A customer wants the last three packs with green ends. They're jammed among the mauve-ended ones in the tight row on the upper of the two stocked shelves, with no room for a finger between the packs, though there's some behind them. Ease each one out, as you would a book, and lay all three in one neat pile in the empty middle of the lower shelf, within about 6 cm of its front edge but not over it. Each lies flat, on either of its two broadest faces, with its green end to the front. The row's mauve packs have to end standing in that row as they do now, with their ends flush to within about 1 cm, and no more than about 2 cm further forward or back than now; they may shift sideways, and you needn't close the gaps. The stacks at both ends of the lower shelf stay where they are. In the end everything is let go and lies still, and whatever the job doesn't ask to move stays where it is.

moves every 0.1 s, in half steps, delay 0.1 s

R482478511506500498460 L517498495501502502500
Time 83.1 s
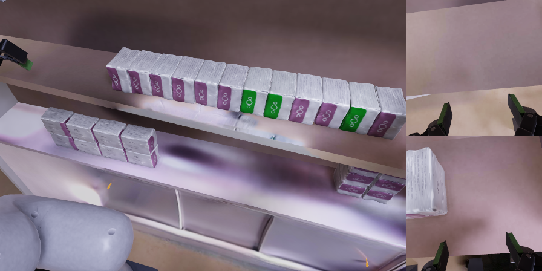C547 R622606341512588545597499476087e571560200 L379603408514587547597498474087e420541268

R463458523510500497460 L537496490503506503500
R450446528514502496460 L548494485503506503500
R469470515508502498460 L526498489
R475478523508500498460 L535498490501504504500
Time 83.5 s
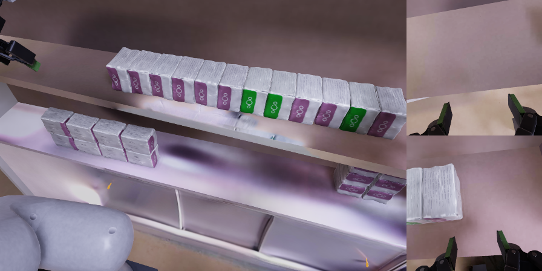C547 R615598346514585551597499475060e571561199 L386602406515586548596500471087e421543264

R467476538510500499460 L555494487502508508500
R458480557512502499460 L571490480504510507500
R464494560512502497464 L564492476504508507500
R471502562512500497473 L563496481504510505500
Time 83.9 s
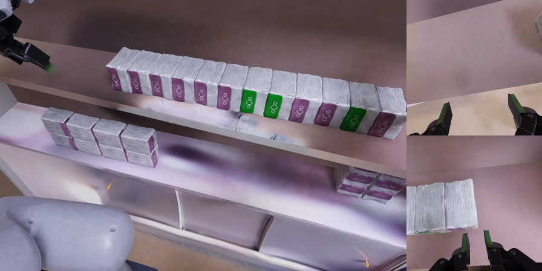C547 R609594354515581557597499475022e572559201 L397601403514586549594504465087e423546257

R469502560512500497483 L568494483504510505500
R467500561512502499492 L565492480504508505500
R469500562512502497500 L565492480504508507500
R469500562512500497500 L567494480504508507500
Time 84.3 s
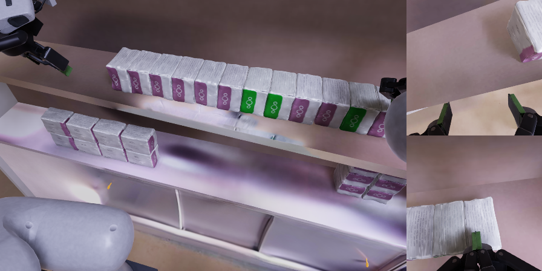C547 R602594366517575564597500474000e572552208 L411599399515585550590509458087e425551250

R471498562512502497500 L565494480504508505500
R471498562512502497500 L565494480504510505500
R471498562512502497500 L568492482504510505500
R485500537506502498500 L570494483504508505500
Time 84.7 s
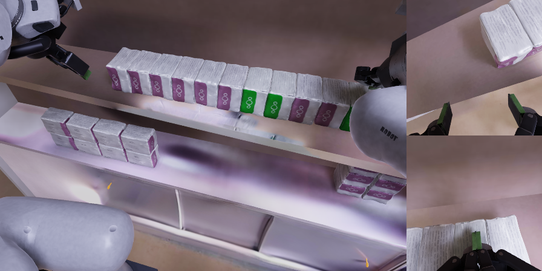C547 R596594378519569570597500474000e570546217 L424598395514585551587514452087e425556244

R495500512 L568494482504508505500
R501496496 L567494480504510505500
R499498496 L567492480504510505500
R500502500 L569492481504510505500
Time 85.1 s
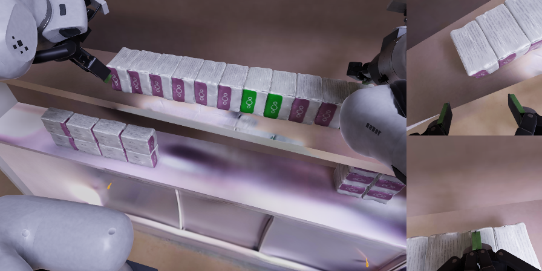C547 R595594381520568571596500473000e569544221 L438597392514584553582519447087e425561240

L569492481504508505500
L568494482504508505500
L567496480504510505500
L566498478505510505500
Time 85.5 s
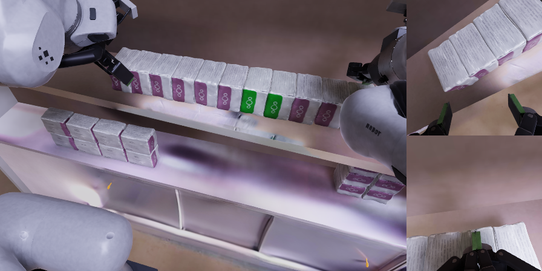C547 R595594381520568570596500473000e569544221 L454595388514583554577525441087e422565237

L566498476508508506500
L566500476512508505500
L566502476512508505500
L566504476514510505500
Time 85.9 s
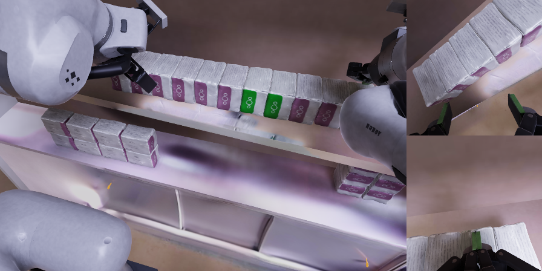C547 R595594381520568570596500473000e569544221 L467595383515580559571532438087e419569235

L565504474514508506500
L565508472516508506500
L563510472517508508500
L563510472516508506500
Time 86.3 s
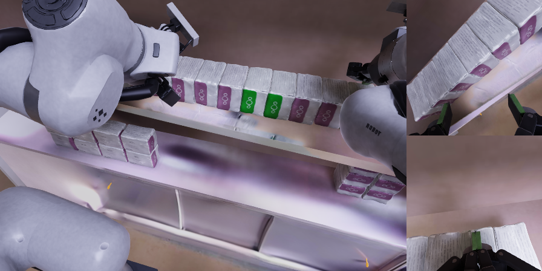C547 R595594381520568570596500473000e569544221 L479596378515574565566542438087e416574232

L562510470516508506500
L564508470518508505500
L562510470520508505500
L562510470518508505500
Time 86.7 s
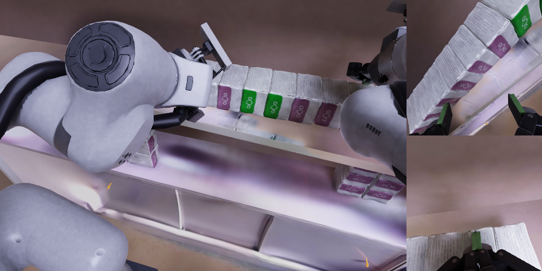C547 R595594381520568571596500473000e569544221 L493597372516565574559554440087e413579231

L562510470518508505500
L564510470519508507500
L563512472519508507500
L563512472516508506500
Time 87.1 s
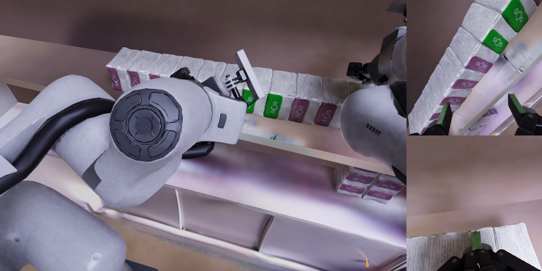C547 R595594381520568571596500473000e569544221 L506599366518555581552565444087e412581230

L563510472518510505500
L564510470518510505500
L563510472518508505500
L537506484509504504500
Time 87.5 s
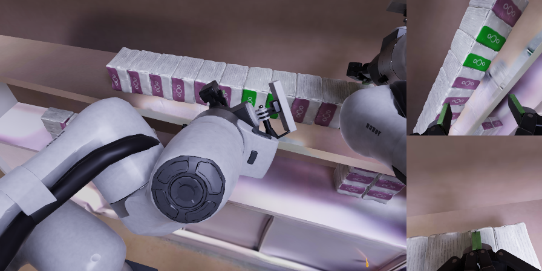C547 R595594381520568571596500473000e569544221 L519601359522546586545574450087e415581229

L532504489509502504500
L536504486510504506500
L544506480512506505500
L523502492507502502500
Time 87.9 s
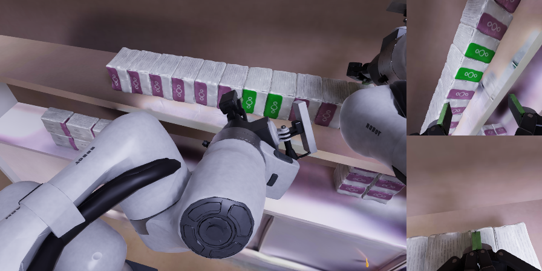C547 R595594381520568571596500473000e569544221 L525602357523541588541578453087e418582228

L517502495506502500500
L518504491504502501500
L522504490507502502500
L517502495
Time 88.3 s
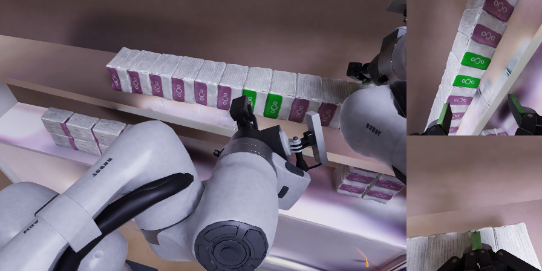C547 R595594381520568571596500473000e569544221 L529603355524537590540580456087e420583227

L515502496504502501500
L515502494504502501500
L515502494504502501500
L515502494504502501500
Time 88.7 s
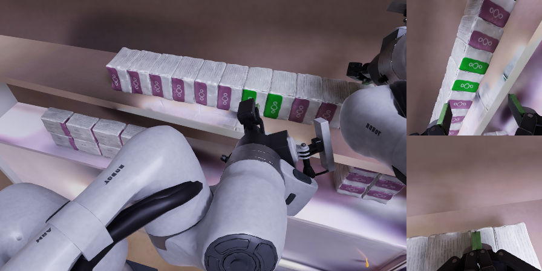C547 R595594381520568571596500473000e569544221 L532603353525535590538582458087e423583226

L510500497
hold
hold
hold
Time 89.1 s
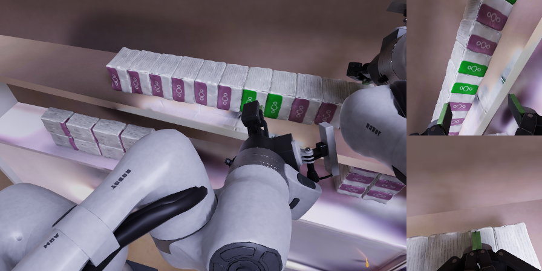C547 R595594381520568570596500473000e569544221 L533603353525534591538583459087e423583226

Le491474513
Le481450528
Le472430541
Le471434545
L498496501e473442545
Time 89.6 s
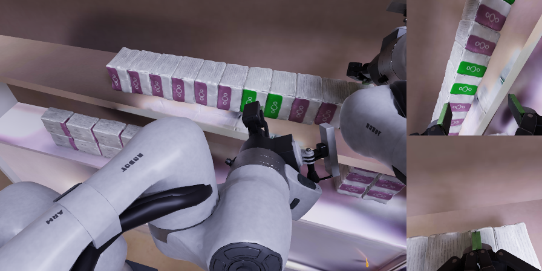C547 R595594381520568570596500473000e569544221 L533603353525534591536584459087e420574232

Le473434553
L501502504e472426564
Le471428568
Le470434571
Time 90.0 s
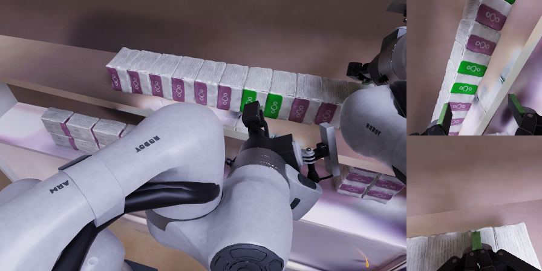C547 R595594381520568570596500473000e569544221 L533603353525534590537583458087e416566238

Le471438574
L499500504e474438578
L501500504e475442582
Le475446584
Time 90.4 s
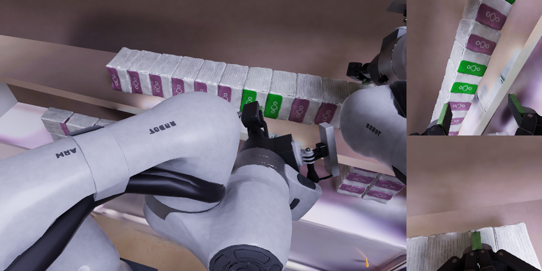C547 R595594381520568570596500473000e569544221 L533603353525534590538583458087e411556251

L501498504e478448587
L501498504e481452590
Le482456592
Le484460594
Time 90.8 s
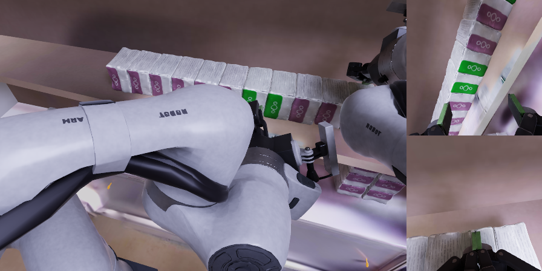C547 R595594381520568570596500473000e569544221 L533603353525534590538583458087e407550262

L501500504e489462594
L501500504e489466596
Le492470600
Le494474601
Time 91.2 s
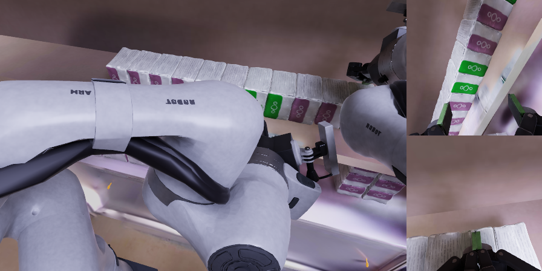C547 R595594381520568570596500473000e569544221 L533603353525534590538583458087e404544277

L503502503e498478600
L503502503
hold
hold
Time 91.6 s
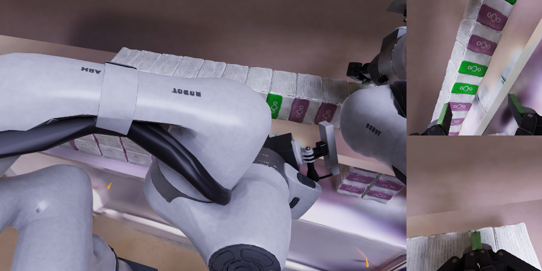C547 R595594381520568570596500473000e569544221 L533603353525534591538583458087e404542287

hold
hold
hold
hold
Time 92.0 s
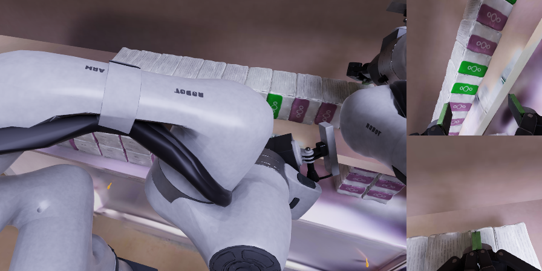C547 R595594381520568570596500473000e569544221 L533603353525534591538583459087e404541289

hold
hold
hold
hold
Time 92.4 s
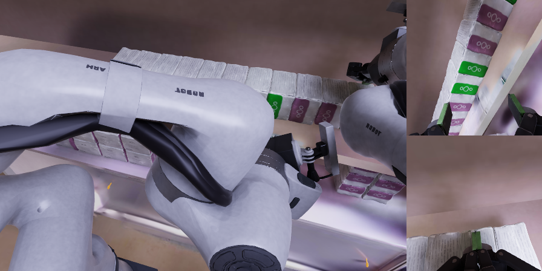C547 R595594381520568570596500473000e569544221 L533603353525534591538583459087e404541290

hold
R503502520 L522504483509510504500
R507504542 L545508469519520509500
R511512555 L557514459522524511500
R511520549502500499500 L555510466521522509500
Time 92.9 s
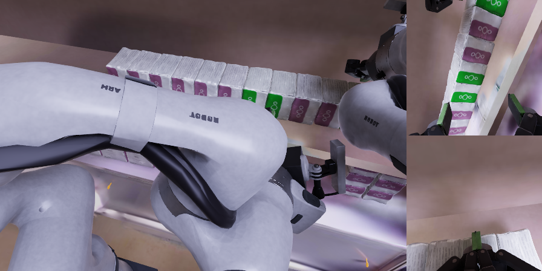C547 R596596388519569570596500473000e570541227 L541605348534526590528589464087e409539290

R508526535 L558504468521524507500
R508532529 L558508468521524507500
R501522496498500501500 L558512470521524509500
R491506461494500502500 L561508473521524509500
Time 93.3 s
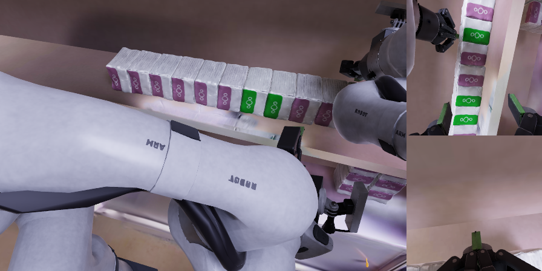C547 R597602393519568570596500474000e571538233 L553606341549515586517595474087e418536290

R482494434492500502500 L562510475521524509500
R482500432490500503500 L561510479521524509500
R486506442490500503500 L563510479521524509500
R487506444490500503500 L563508481519524509500
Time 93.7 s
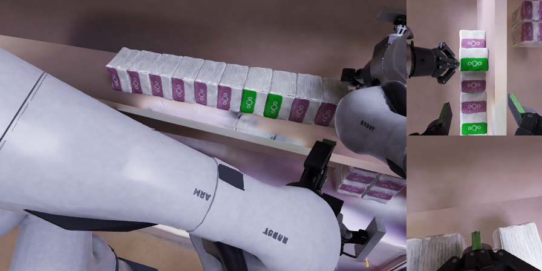C547 R594600382518572567596500473000e570542224 L564608336561506579508599486087e428534291

R483506438490500503500 L564508483519524509500
R483506438490498503500 L564510483521524509500
R486506440490500503500 L537508492512512505500
R487506445492500502500 L510504499
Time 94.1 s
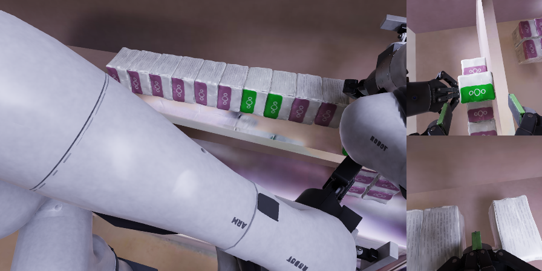C547 R591601371517577562596500473000e571548214 L577610332573500568500600499087e437533293

R490504463 L496496501
R494504479 L496498499
R496504486
R497494488
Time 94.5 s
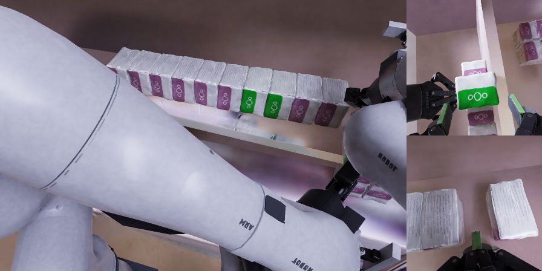C547 R589601364517578560596500473000e571553207 L577609332573500568500600500087e439533293

R498486492
R499480498
R501480502
R501484504
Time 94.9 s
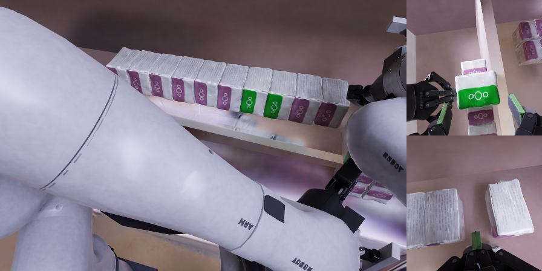C547 R589598363517578560596500473000e571554206 L577609332573500568500600500087e439533293

R503486503
R503488503
R503486503
R503486503
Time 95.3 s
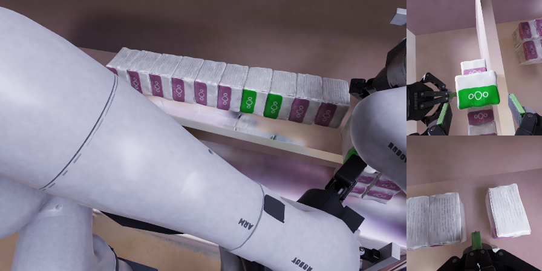C547 R589595364516578560596500473000e571554206 L577609332573500568500600500087e439533293

R502492501
hold
hold
hold
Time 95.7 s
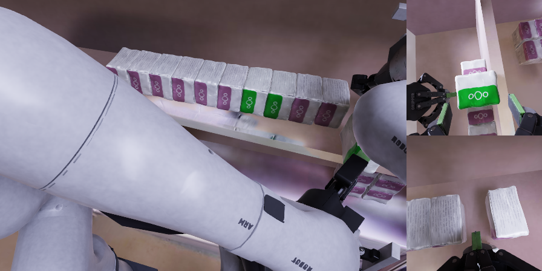C547 R589594364516579560596500473000e571553207 L577609332573500568500600500087e439533293

R478502518502494499500 L514500515
R458502534506488498500 L529500531
R442502545508486500500 L541502545
R447502541507486502500 L541504543
R447500540507486502500 L528502526
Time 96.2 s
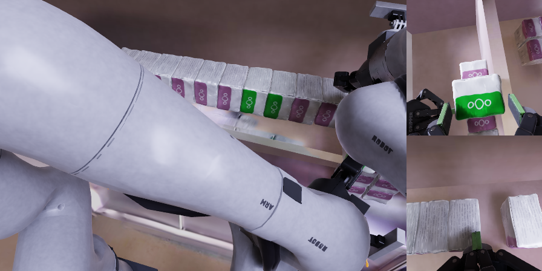C547 R580594371511576564598500482000e573549212 L583610340573500569500600500087e444533295

R445500542508486500500 L519500516
R446500544508488500500 L508500506500502500467
R447500541508488500500 L503502503500502500467
R447500541508486500500 L499502498500502500470
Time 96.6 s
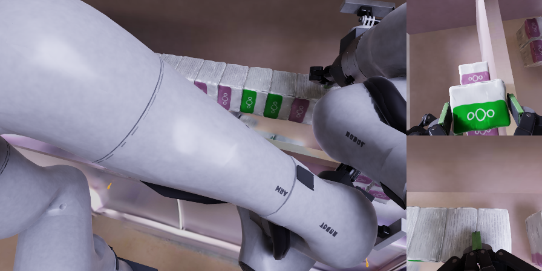C547 R569594380505572569600501492000e575544219 L585609342573500568500600500075e446533296

R447500541508486500500 L498500499499500498479
R447500541506486500500 L483496476500500500486
R446498544506486500500 L469492455500500500486
R446500544508488500500 L451492443500500500486
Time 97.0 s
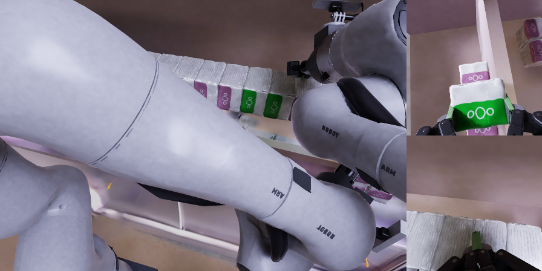C547 R559594387499569573600500501000e576540226 L583609339573501568500600499068e444533295

R447502541508488500500 L447494450
R470500525506492498500 L447494458
R494496510 L450494454
R504496499 L452516470504500507490
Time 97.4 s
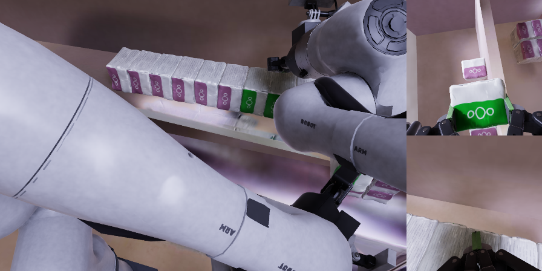C547 R550594394494566575600500509000e577537235 L573609329573501568499600499068e434533291

L458536489507500517490
L464554506508500523490
L471552506509500525490
L471554508507498527490
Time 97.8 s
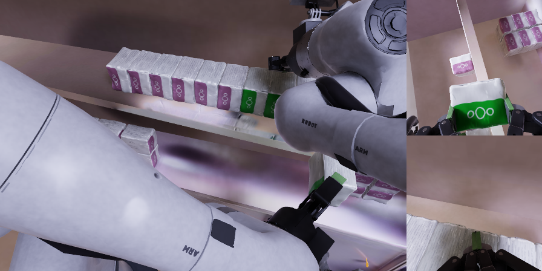C547 R551594394494565575600500508000e577537234 L563619326573509568483598505068e428534290

L472556510507498527490
L472556510507500525490
L472558510509500525490
L472556512509498526490
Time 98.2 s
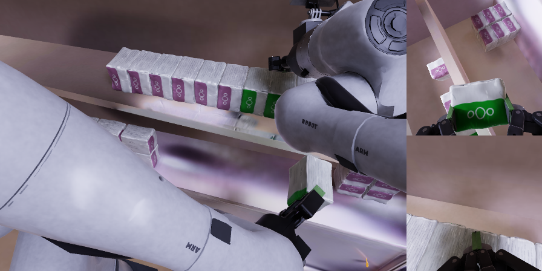C547 R551594394494565575600499508000e577537234 L557631328570519569466594509068e430534290

L475556515507498527490
L477554523507500527490
L478550533509500526490
L480548541509500526490
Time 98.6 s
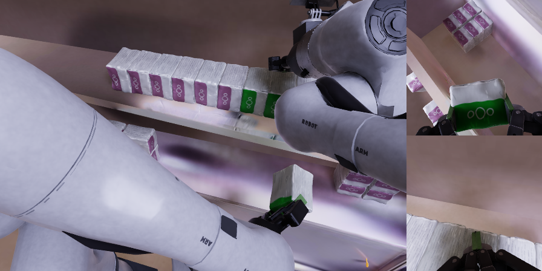C547 R551594394494565575600499508000e577537234 L550644333564529571445582515068e435533292

L485548544507500527490
L485546545507500527490
L487544545507500527490
L485546544509500526490
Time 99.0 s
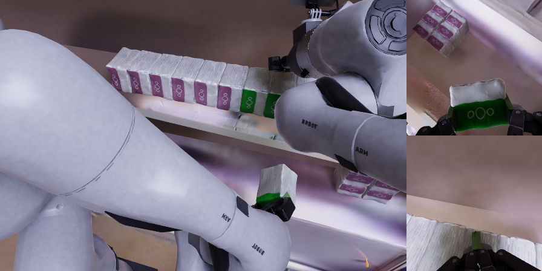C547 R551594394494565575600499508000e577537234 L546653341557537573431570519068e442533294

L485546545509500525490
L485546545509500525490
L485546545507500527490
L486546547507500527490
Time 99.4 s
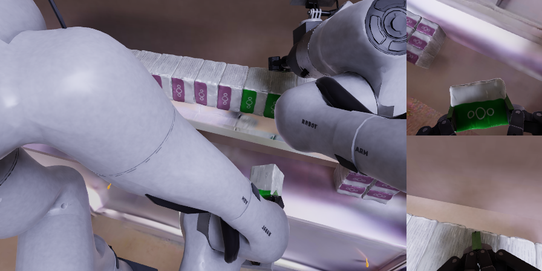C547 R551594394494565575600499508000e577537234 L541665351548544576417552522068e453534300

L486546547509500526490
L485548545509500526490
L485548545509500525490
L485546545507500525490
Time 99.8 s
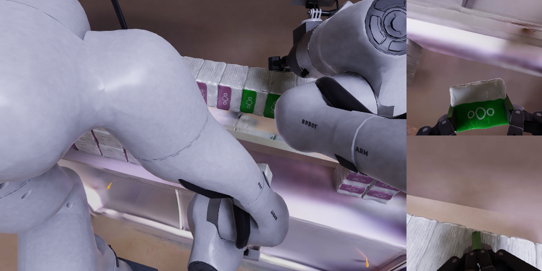C547 R551594394494565575600499508000e577537234 L537674358540548578409535524068e462536306

L484546548509500526490
L487542543509500525490
L489536536508500521490
L492528531506500515490
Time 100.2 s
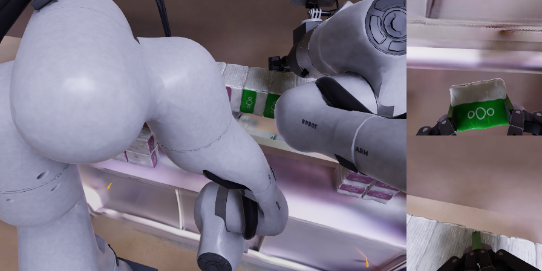C547 R551594394494565575600499508000e577537234 L533683367530551581405516525068e472540312

L497512519504500507490
L498512515504502507490
L498512515505502509490
L497514519504500507490
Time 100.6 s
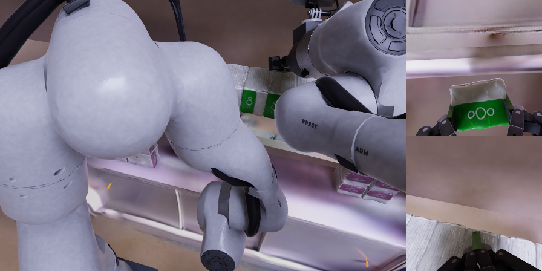C547 R551594394494565575600499508000e577537234 L531687371526551582404507526068e476543315

L498512515504500505490
L499508513504500505490
L497508513504500505490
L498510515502500506490
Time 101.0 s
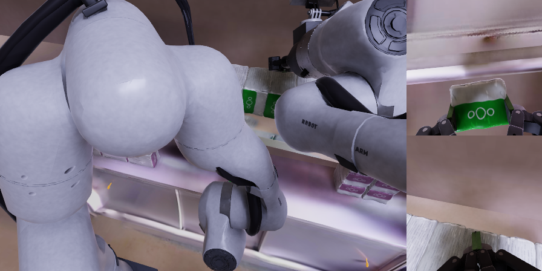C547 R551594394494565575600499508000e577537234 L530690373524551583403503526068e479545317

L497508513502500506490
L500504508
L502500506
L503500503
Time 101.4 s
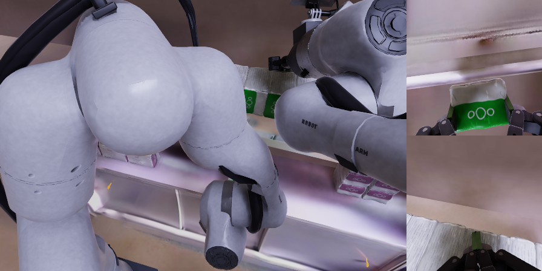C547 R551594394494565575600499508000e577537234 L530691374522551583403500526068e480545318

L503498503
hold
hold
hold
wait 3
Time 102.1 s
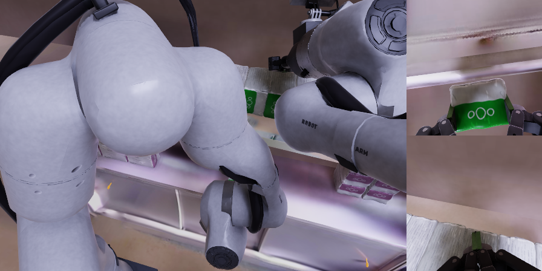C547 R551594394494565575600499508000e577537235 L530691375522551583403500526068e480546318

hold
R505502519 L502512506
R511504541 L504524514
R513514555 L503528512
R512520551 L501520504
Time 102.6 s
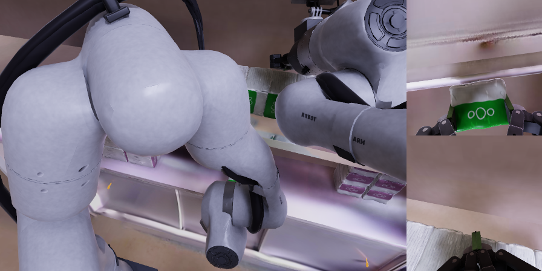C547 R552595398494565575600500508000e576536238 L530694376522551583403500526068e482547319

R508526537 L501506498502502499519
R507530531 L501502498502502499519
R495520495496500501500 L499502498500500500519
R486508456494500502500 L497502497498500501511
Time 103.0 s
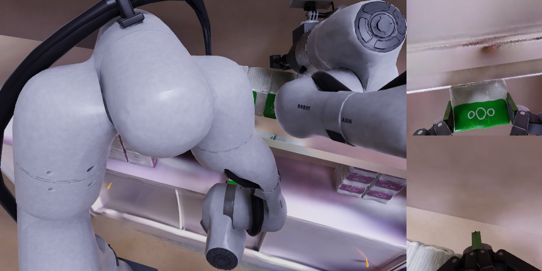C547 R554601405494566575600500508000e576534246 L531695377523550584404500526080e484549320

R478494427492500500500 L490492472
R481500424491500498500 L484484448
R485506438492500500500 L488458441499496488500
R484506440492500500500 L496440454499494473500
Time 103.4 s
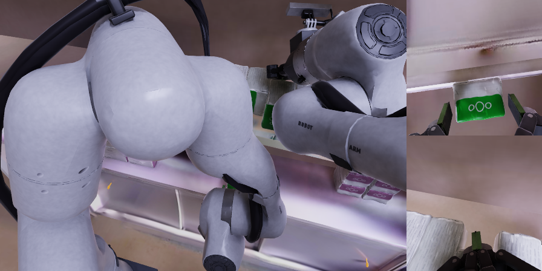C547 R551600392494569572600500508000e577537236 L529693370523550583403502526087e482547317

R489504459 L496460478499496482500
R488504456494500500500 L495462481499496482500
R487504452494500500500 L502454479498492471500
R486504450 L504430470498494463500
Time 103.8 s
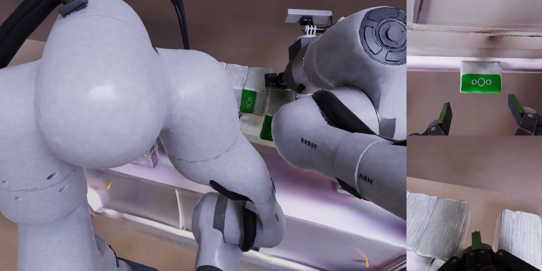C547 R548601383495572569600500508000e577540227 L529684365528546584404519522087e474541311

R490504465 L497428468498494463500
R498496492 L498436471497494466500
R499486502 L503438472497494468500
R500464506 L501436473497492466500
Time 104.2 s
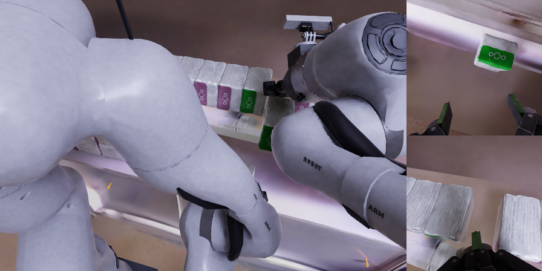C547 R547600378495573568600499508000e578542221 L531669359536539585412544517087e460535303

R502450508 L498434471499492465500
R504466505 L500434471499494465500
R502490501 L500436471499494465500
R502504499 L501436473497492466500
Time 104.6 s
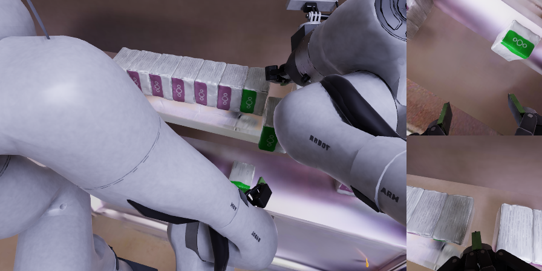C547 R547593379495573568600500508000e579542221 L532655354541530586426566512087e446533296

L501436473497492466500
L501434475499492465500
L501434479499492465500
L503436481499494465500
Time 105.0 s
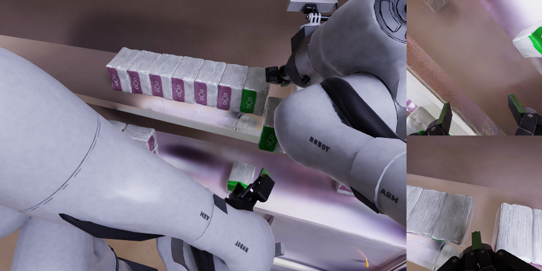C547 R547593379495573568600500508000e579542221 L533641349542520588446584507087e432533291

L504436484497494466500
L504434491497492466500
L507432494499492467500
L509438495500494469500
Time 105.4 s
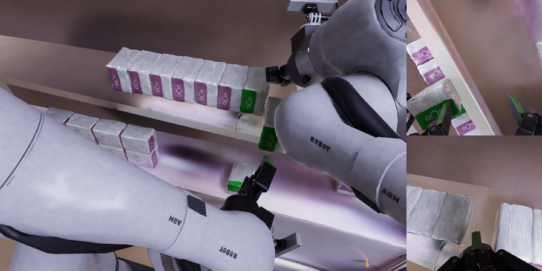C547 R547593379495573568600500508000e579542221 L534627346542511590469595503087e422535289

L507452496499494473500
L506462498499496480500
L504478499499498490500
L502484499500498492500
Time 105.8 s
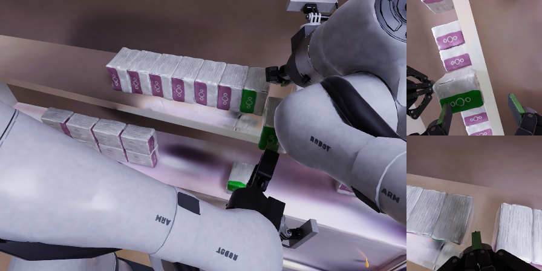C547 R547593379495573568600500508000e579542221 L536616346540504592487599502087e419536288

L500482500499498490500
L502478499499498488500
L501482498498498492500
L501486498498498494500
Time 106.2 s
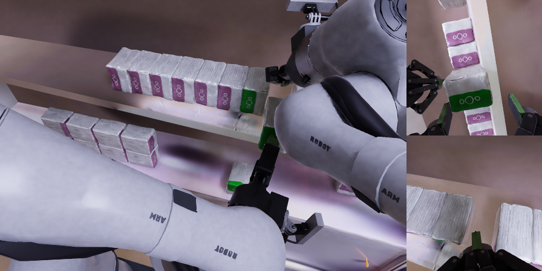C547 R547593379495573568600500508000e579542221 L537612346539501592495600501087e418536288

L501488498500498494500
L500488500500498492500
L500488500500498492500
L502492499
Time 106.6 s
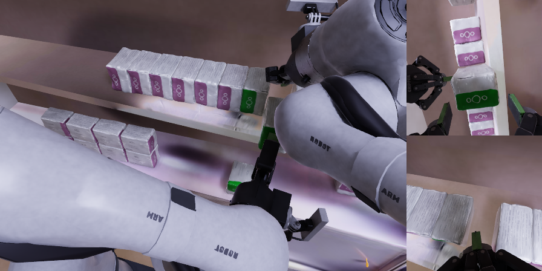C547 R547593379495573568600500508000e579542221 L537610346538500592499600500087e417536288

hold
hold
hold
hold
hold
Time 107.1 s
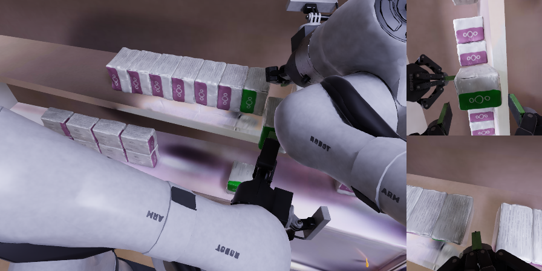C547 R547593379495573568600500508000e579542221 L537609346538499593501600500087e417536288

hold
hold
R507502519504500501500 L507502519
R513502540509500502500 L514502538
R519506553511500501500 L523502552
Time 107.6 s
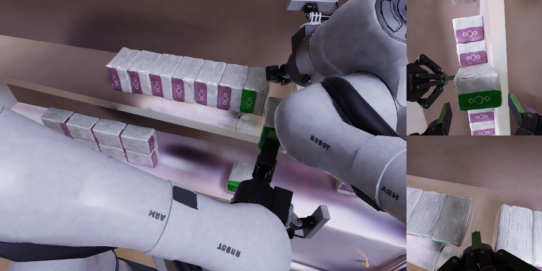C547 R547593381494572569600500508000e579542223 L537609348537499593500600501087e418536288

R518506551508500500500 L524502549
R515500546510500499500 L517500533
R517498547510500499500 L510500522
R510502528506500500500 L506498507500502500467
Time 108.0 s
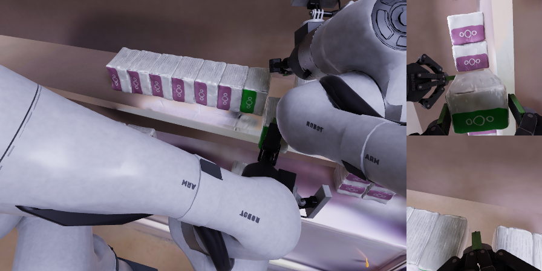C547 R551594391494567574600500508000e578538231 L541610356537500593500600500087e423535289

R503500510 L503498503500502500467
R499496496 L501498498500500500470
R501498496 L499500498500500500480
L494496471500500500487
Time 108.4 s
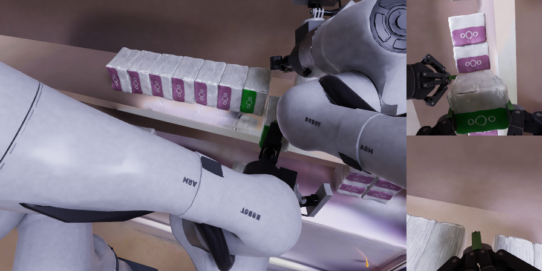C547 R552594393494566575600500508000e577537234 L541609357538500593500600500068e423535288

L491492444500500500487
L488492427500500500487
L488494433
L490498441503498503490
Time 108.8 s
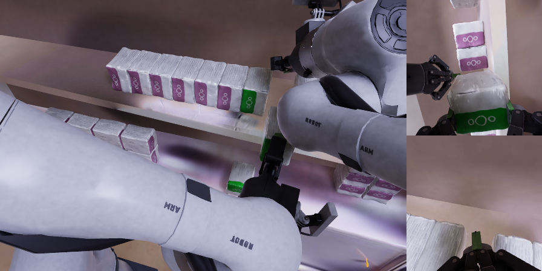C547 R552594393494566575600500508000e577537234 L540609345538500593500600500068e420536288

L492504440504500505490
L489530466507500517490
L486554494508498529490
L484564509511498532490
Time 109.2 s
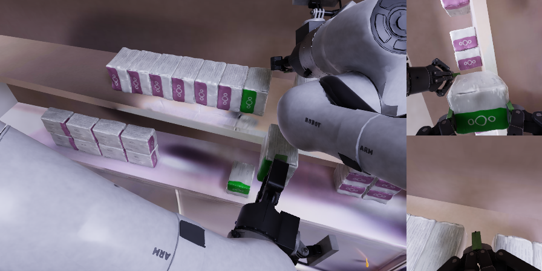C547 R552594393494566575600500508000e577537234 L537616337538502593487599503068e424535288

L488558503510498530490
L490554501512500530490
L489556505510498530490
L489556507511500532490
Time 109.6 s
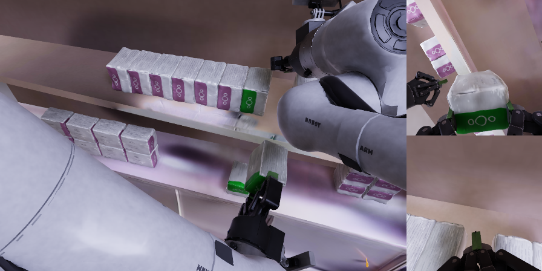C547 R552594393494566575600500508000e577537234 L534628338536504593466594509068e434534289

L491556506511500532490
L492552517511500532490
L495552526513500532490
L500544539511500532490
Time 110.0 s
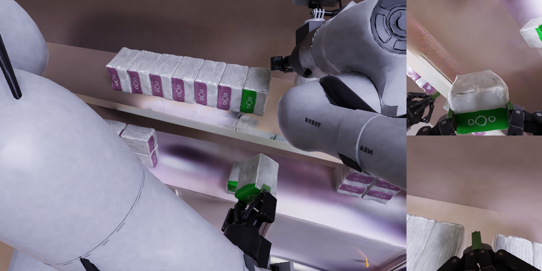C547 R552594393494566575600500508000e577537234 L531642341535507594441579516068e450534292

L503542547511500532490
L505538550511500532490
L505540548510500530490
L503542549510500530490
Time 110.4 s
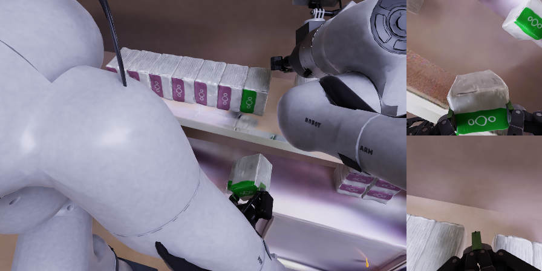C547 R552594393494566575600500508000e577537234 L531652350532508594423561521068e463536297

L504540551511500532490
L504538551511500532490
L505538548510500530490
L505540548512502530490
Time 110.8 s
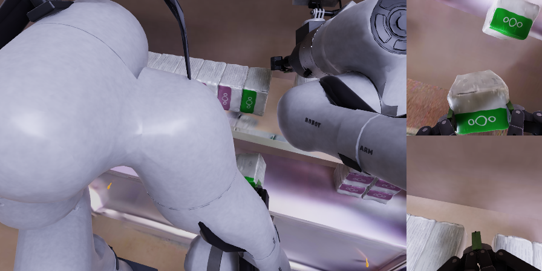C547 R552594393494566575600500508000e577537234 L530660359530510595412542523068e473540303

L504540551513502532490
L505522532507500519490
L505516528506500515490
L506516523507502519490
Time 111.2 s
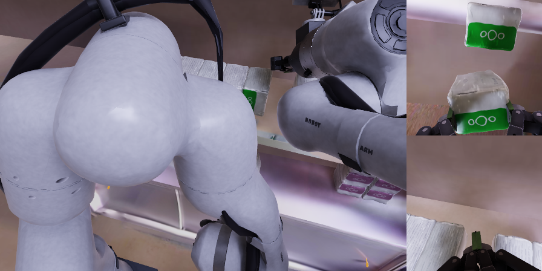C547 R552594393494566575600500508000e577537234 L530667368528509596406523525068e483546310

L501526533507500519490
L504514522505500509490
L506504515504502507490
L501504512505502509490
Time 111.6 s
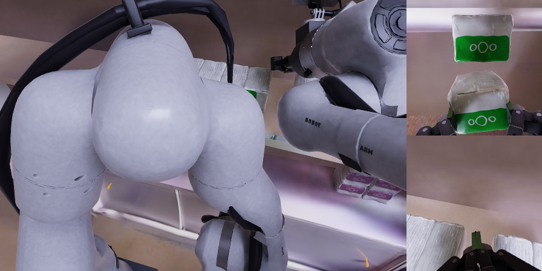C547 R552594393494566575600500508000e577537234 L531672372527510596404511526068e487549313

L501510518505500509490
L502510516504500507490
L506504513504500507490
L501502512504502507490
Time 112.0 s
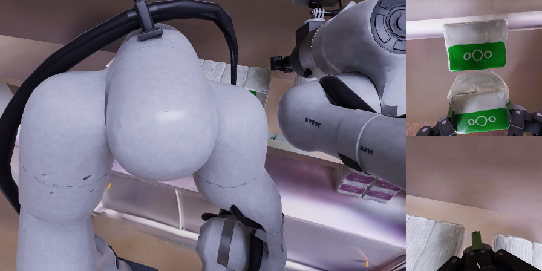C547 R552594393494566575600500508000e577537234 L530674374526510596403505526068e489551314

L504504514504502507490
L502506514504500505490
L505502509
L505496503
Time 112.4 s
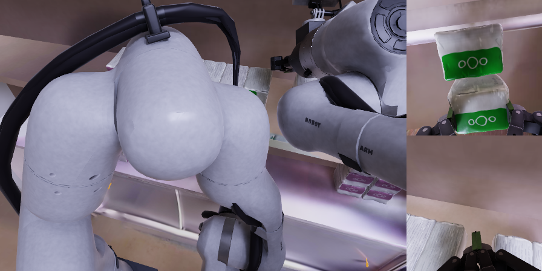C547 R552594393494566575600500508000e577537234 L530676377525510596403500525068e490552316

L502494501
L501494502
L501494502
L501494502
L502494499
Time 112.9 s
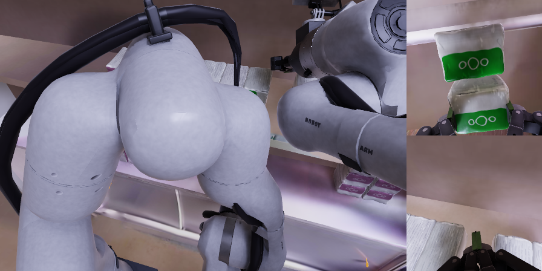C547 R552594393494566575600500508000e577537234 L530676377525509596403500525068e490552316

L502496499
hold
hold
hold
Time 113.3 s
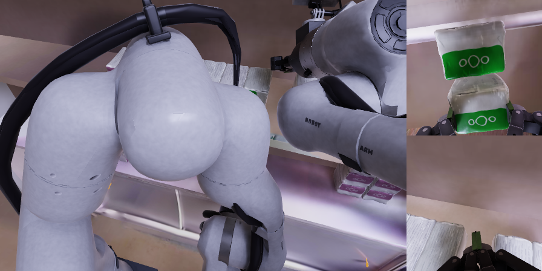C547 R552594393494566575600500508000e577537234 L531675377526509596403500526068e491552316

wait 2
L502512508
L502526516
L502528514
L502520506
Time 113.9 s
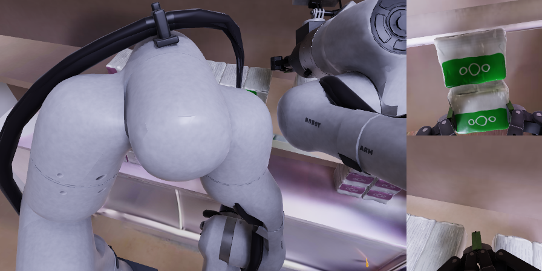C547 R552594393494566575600500508000e577537234 L531679379526509596403500526068e492554317

L502506499500500500519
L501502498500500500519
L499502498500500500519
L499504496500500500511
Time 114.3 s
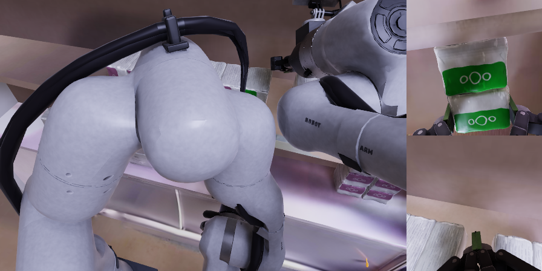C547 R552594393494566575600500508000e577537234 L531679379526508596403500526080e494556317

L492504469
L482502443
L482480432497500488500
L483458447495498474500
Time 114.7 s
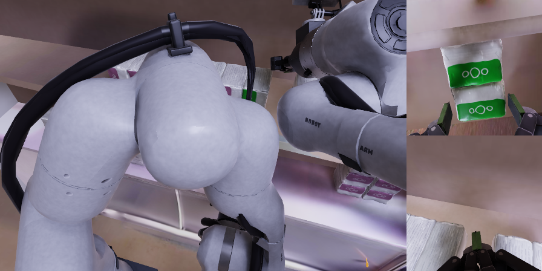C547 R552594393494566575600500508000e577537235 L529679370527508596404504527087e493554314

R482502517 L485442467491496467500
R462502535 L488442470490496465500
R449502549 L488444472490496463500
R454502550 L490444472492496463500
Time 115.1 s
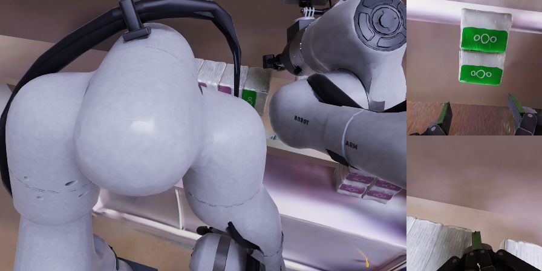C547 R547595397493566575600500509000e575536238 L527667364526506596407527524087e485547308

R463506545 L488444470492498463500
R465514545 L488442470492498463500
R485528545 L488442470492498463500
R501536541 L490442472490496463500
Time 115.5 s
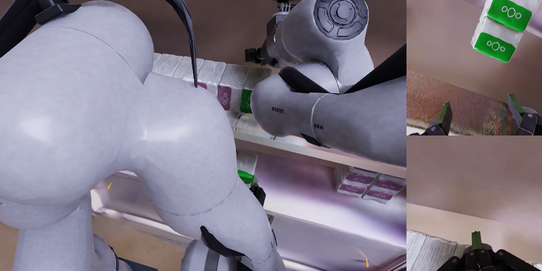C547 R539598407494566575600500508000e571535249 L526653358526503596420557520087e469538300

R499524498498502501500 L490444470490496463500
R486506458496500499500 L488442472492496463500
R477494430494500500500 L489442476492498463500
R482500428492500500500 L492444479492498463500
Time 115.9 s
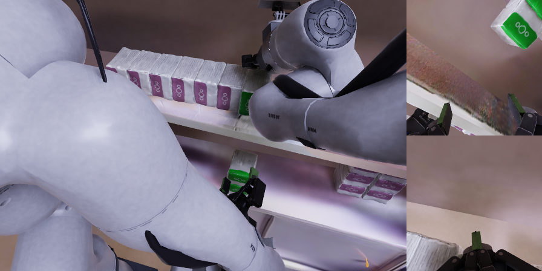C547 R538601404494567574600500508000e571535250 L524642353525502597436576515087e454534294

R487506437492500500500 L494440485492498463500
R486504440492500500500 L494440487492498463500
R482504434494500500500 L494442491490498463500
R484504434494500500500 L496440495490498463500
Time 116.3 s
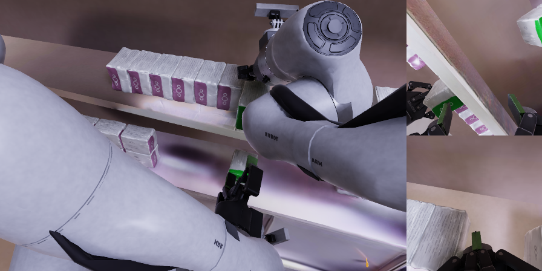C547 R535601391494571571600500508000e571537237 L524629350524500597461591510087e436533290

R489504453 L499438498492496465500
R495502472 L499442502492496465500
R498502494 L501468502494498479500
R499496498 L500474500495500483500
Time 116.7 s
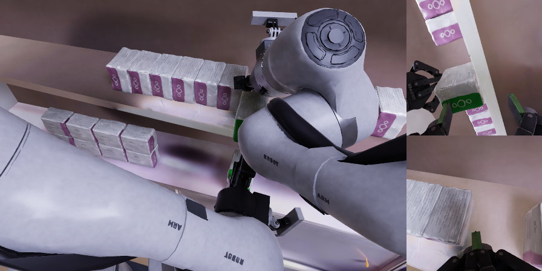C547 R533601383495572569600500508000e572540229 L524615350522499598487599504087e420536288

R499490498 L498472501495498481500
R499486498 L500464500495498481500
R500488500 L500474500494500487500
R501486502 L500494500
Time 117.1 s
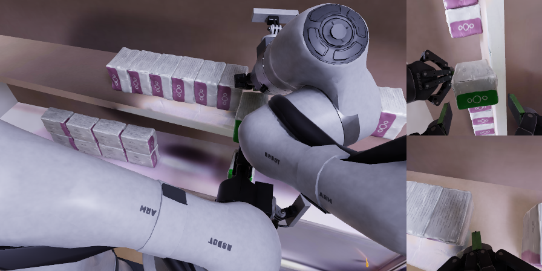C547 R533599383495572569600500508000e573540229 L524609350521499598499600501087e415537287

R501482502
R499480502 L500504500
R498484501
R501486502
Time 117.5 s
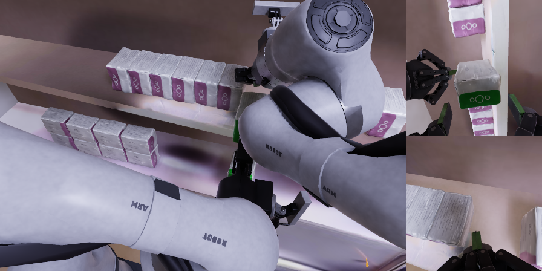C547 R533596383495572569600500508000e573540228 L524609350521500598500600500087e413538287

R501486502
R501486502
R498492501
R500496500
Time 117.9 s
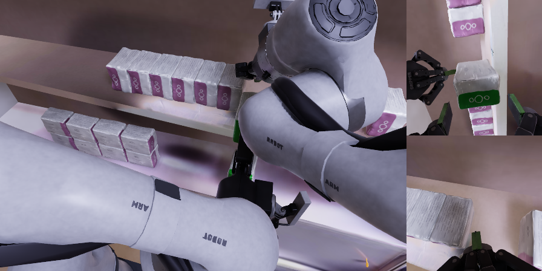C547 R533594384495572569600500508000e573540228 L524609350521500598500600500087e413538287

hold
hold
R523498487498504501540 L505502519
R548496477496510501540 L511502541
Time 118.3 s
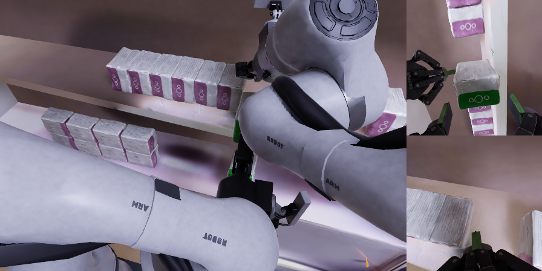C547 R533594383495572569600500507002e573540228 L524609351521500598500600500087e414538287

R559496467496512499540 L515502556
R554498469496510499540 L514500552
R555500473496512501540 L511498534
R557498474498512501540 L506498521
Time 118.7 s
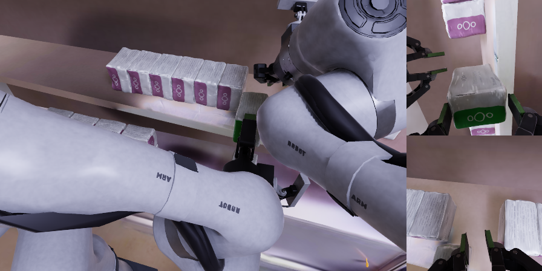C547 R547593377501574567600500498039e574544219 L526610361521500598500600500087e417536287

R556498470498512501540 L504498507502500499468
R556498470498512501539 L501500502502500499468
R557498474496512501530 L501500498502500499470
R555498475496510499522 L501500496500500500480
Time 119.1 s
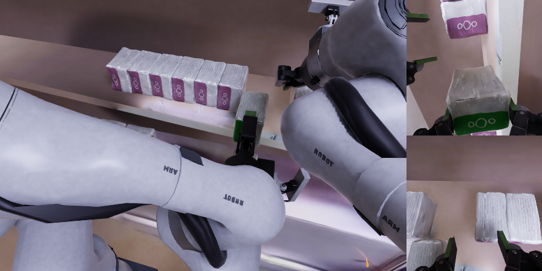C547 R558592371507575565599501489075e574548212 L527609362521500598500600501068e418536288

R557496474496512499513 L498496469500500500487
R559496472498512501500 L494490441500500500487
R559498472498512501500 L493492423500502500487
R559500472498512499500 L493494427
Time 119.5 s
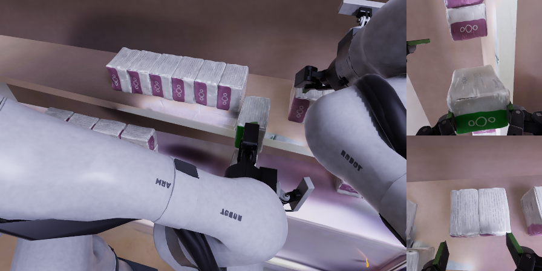C547 R570592366512577563598501481087e573553207 L526609353522501598500600500068e417537287

R559498473498512499500 L495498437502498501490
R557496474498512499500 L499504434504498505490
R535498482498506501500 L498528461507498519490
R511498495 L494550487511498532490
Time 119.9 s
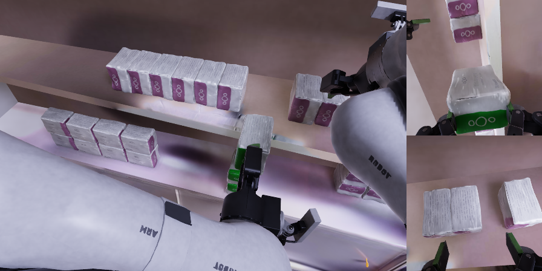C547 R579592361516578560596500474087e571556204 L526611342522500598495600501068e419536288

L493560506512498536490
L498556501513500534490
L499552498513500534490
L499554498513500534490
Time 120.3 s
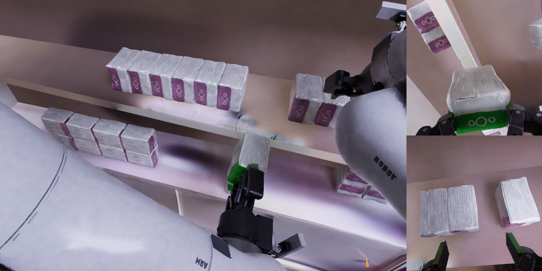C547 R580592361516578560596500473087e571557203 L524624341521498598469595508068e434534289

L501554502511500534490
L501552502511500534490
L503546512513500534490
L505542519513500534490
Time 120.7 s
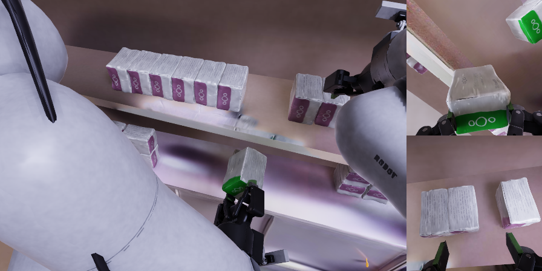C547 R580591361516578560596500474087e571557203 L523636342521497598445582515068e452534291

L510536537511498534490
L512530544511500534490
L516524552511500534490
L514526552511500534490
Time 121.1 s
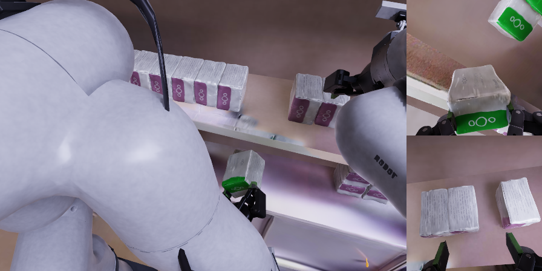C547 R580591361516578560596500473087e572557203 L525644350522495597425563520068e467538296

L517524553511500534490
L517526553514500536490
L514528552512500536490
L514528552511500534490
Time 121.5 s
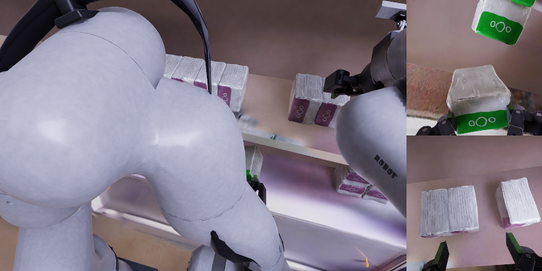C547 R580591361516578560596500473087e572557203 L527651361523493597411539524068e477542303

L516522550510502530490
L514516542509502526490
L511514532508500521490
L509504516505500511490
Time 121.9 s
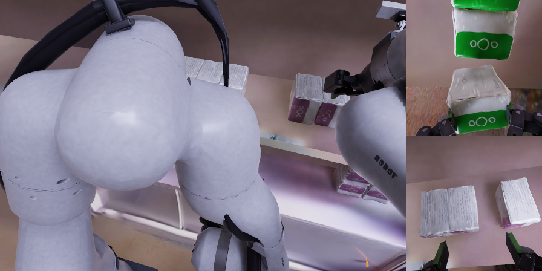C547 R580591361516578560596500473087e572557203 L529656370524493597405517525068e483546309

L508504512505502509490
L506502513505502511490
L505504517505500509490
L506504515504500507490
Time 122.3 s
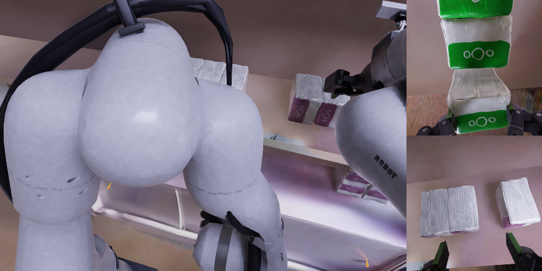C547 R580591361516578560596500473087e572557203 L529658373525492596404508526068e486548311

L508502512504502507490
L505502511504502507490
L504502514504500507490
L506500509504500505490
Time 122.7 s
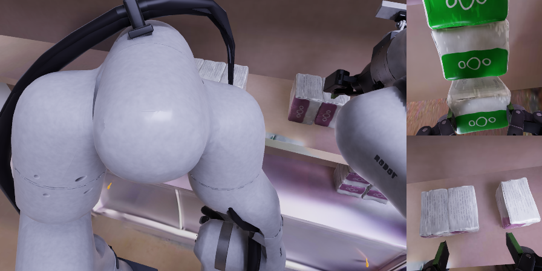C547 R580591361516578560596500473087e572557203 L530660376526492596403502526068e487549313

L505498505
L502494501
L502494499
L502494499
L502494499
L502496499
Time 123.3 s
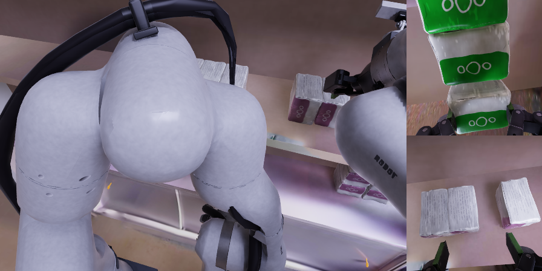C547 R580591361516578560596500473087e572557203 L531660377526491596403500526068e488550313

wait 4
L502512506
L502524514
L502528514
L500520508
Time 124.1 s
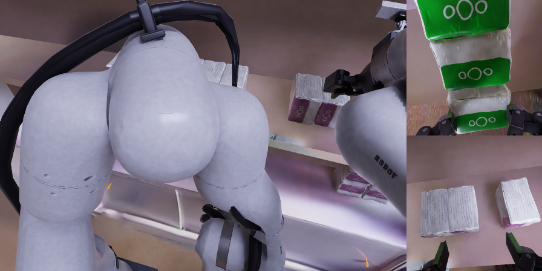C547 R580591361516578560596500473087e572557203 L531663378526491596404500526068e489551314

L502508499500500500519
L502502499500500500519
L500502500500500500519
L499504498498500501511
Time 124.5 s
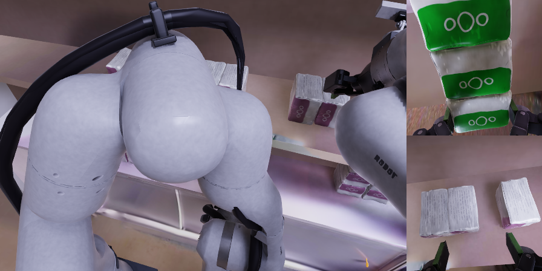C547 R580591361516578560596500473087e572557203 L531664379526491596404500526085e492553315

L493508475
L485506454
L489502461
L490502470
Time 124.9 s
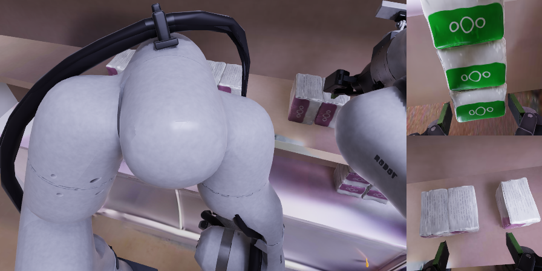C547 R580591361516578560596500473087e572557203 L530664372527491596404500527087e492553313

L487504477
L489506466
L494502477
L494502487
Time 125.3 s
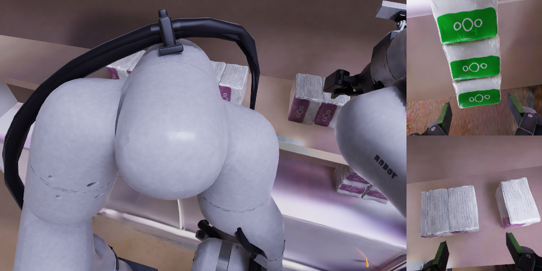C547 R580591361516578560596500473087e572557203 L528665367527492596404500527087e493553310

L493504489
L493504481
L493502481
L494502485
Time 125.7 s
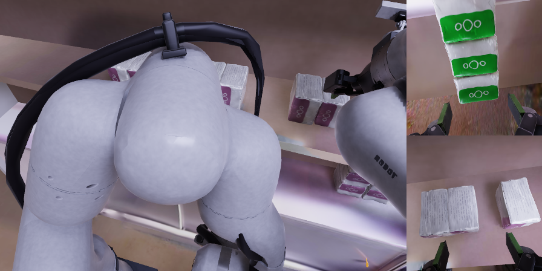C547 R580591361516578560596500473087e572557203 L527665364527492596404500527087e493554309

L494502487
L494502485
L495502491
L497502497
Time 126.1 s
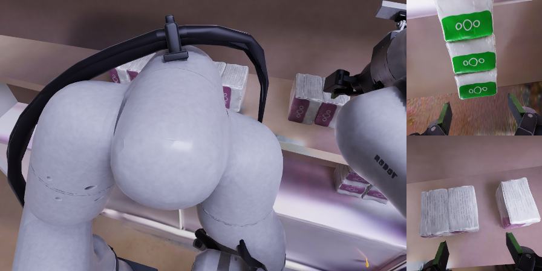C547 R580591361516578560596500473087e572557203 L526665362527492596404500527087e494554308

hold
L498504501
hold
hold
hold
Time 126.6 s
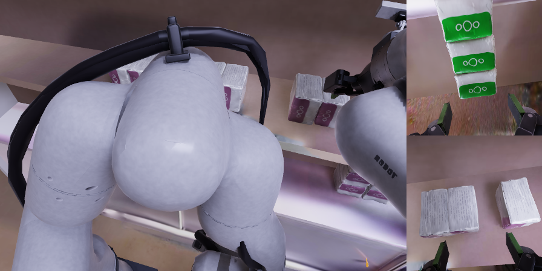C547 R580591361516578560596500473087e572557203 L526665362526492596404500526087e494554308

hold
hold
hold
hold
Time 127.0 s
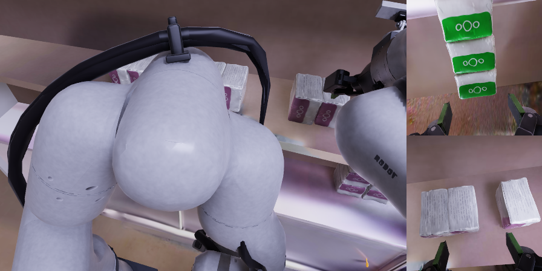C547 R580591361516578560596500473087e572557203 L526665362526492596404500526087e494554308

hold
hold
hold
hold
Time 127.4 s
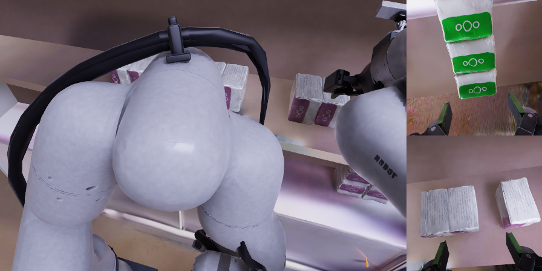C547 R580591361516578560596500473087e572557203 L526665362526492596404500526087e494554308

hold
hold
hold
hold
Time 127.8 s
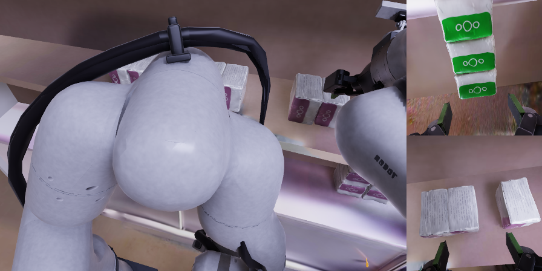C547 R580591361516578560596500473087e572557203 L526665362526492596404500526087e494554308

done
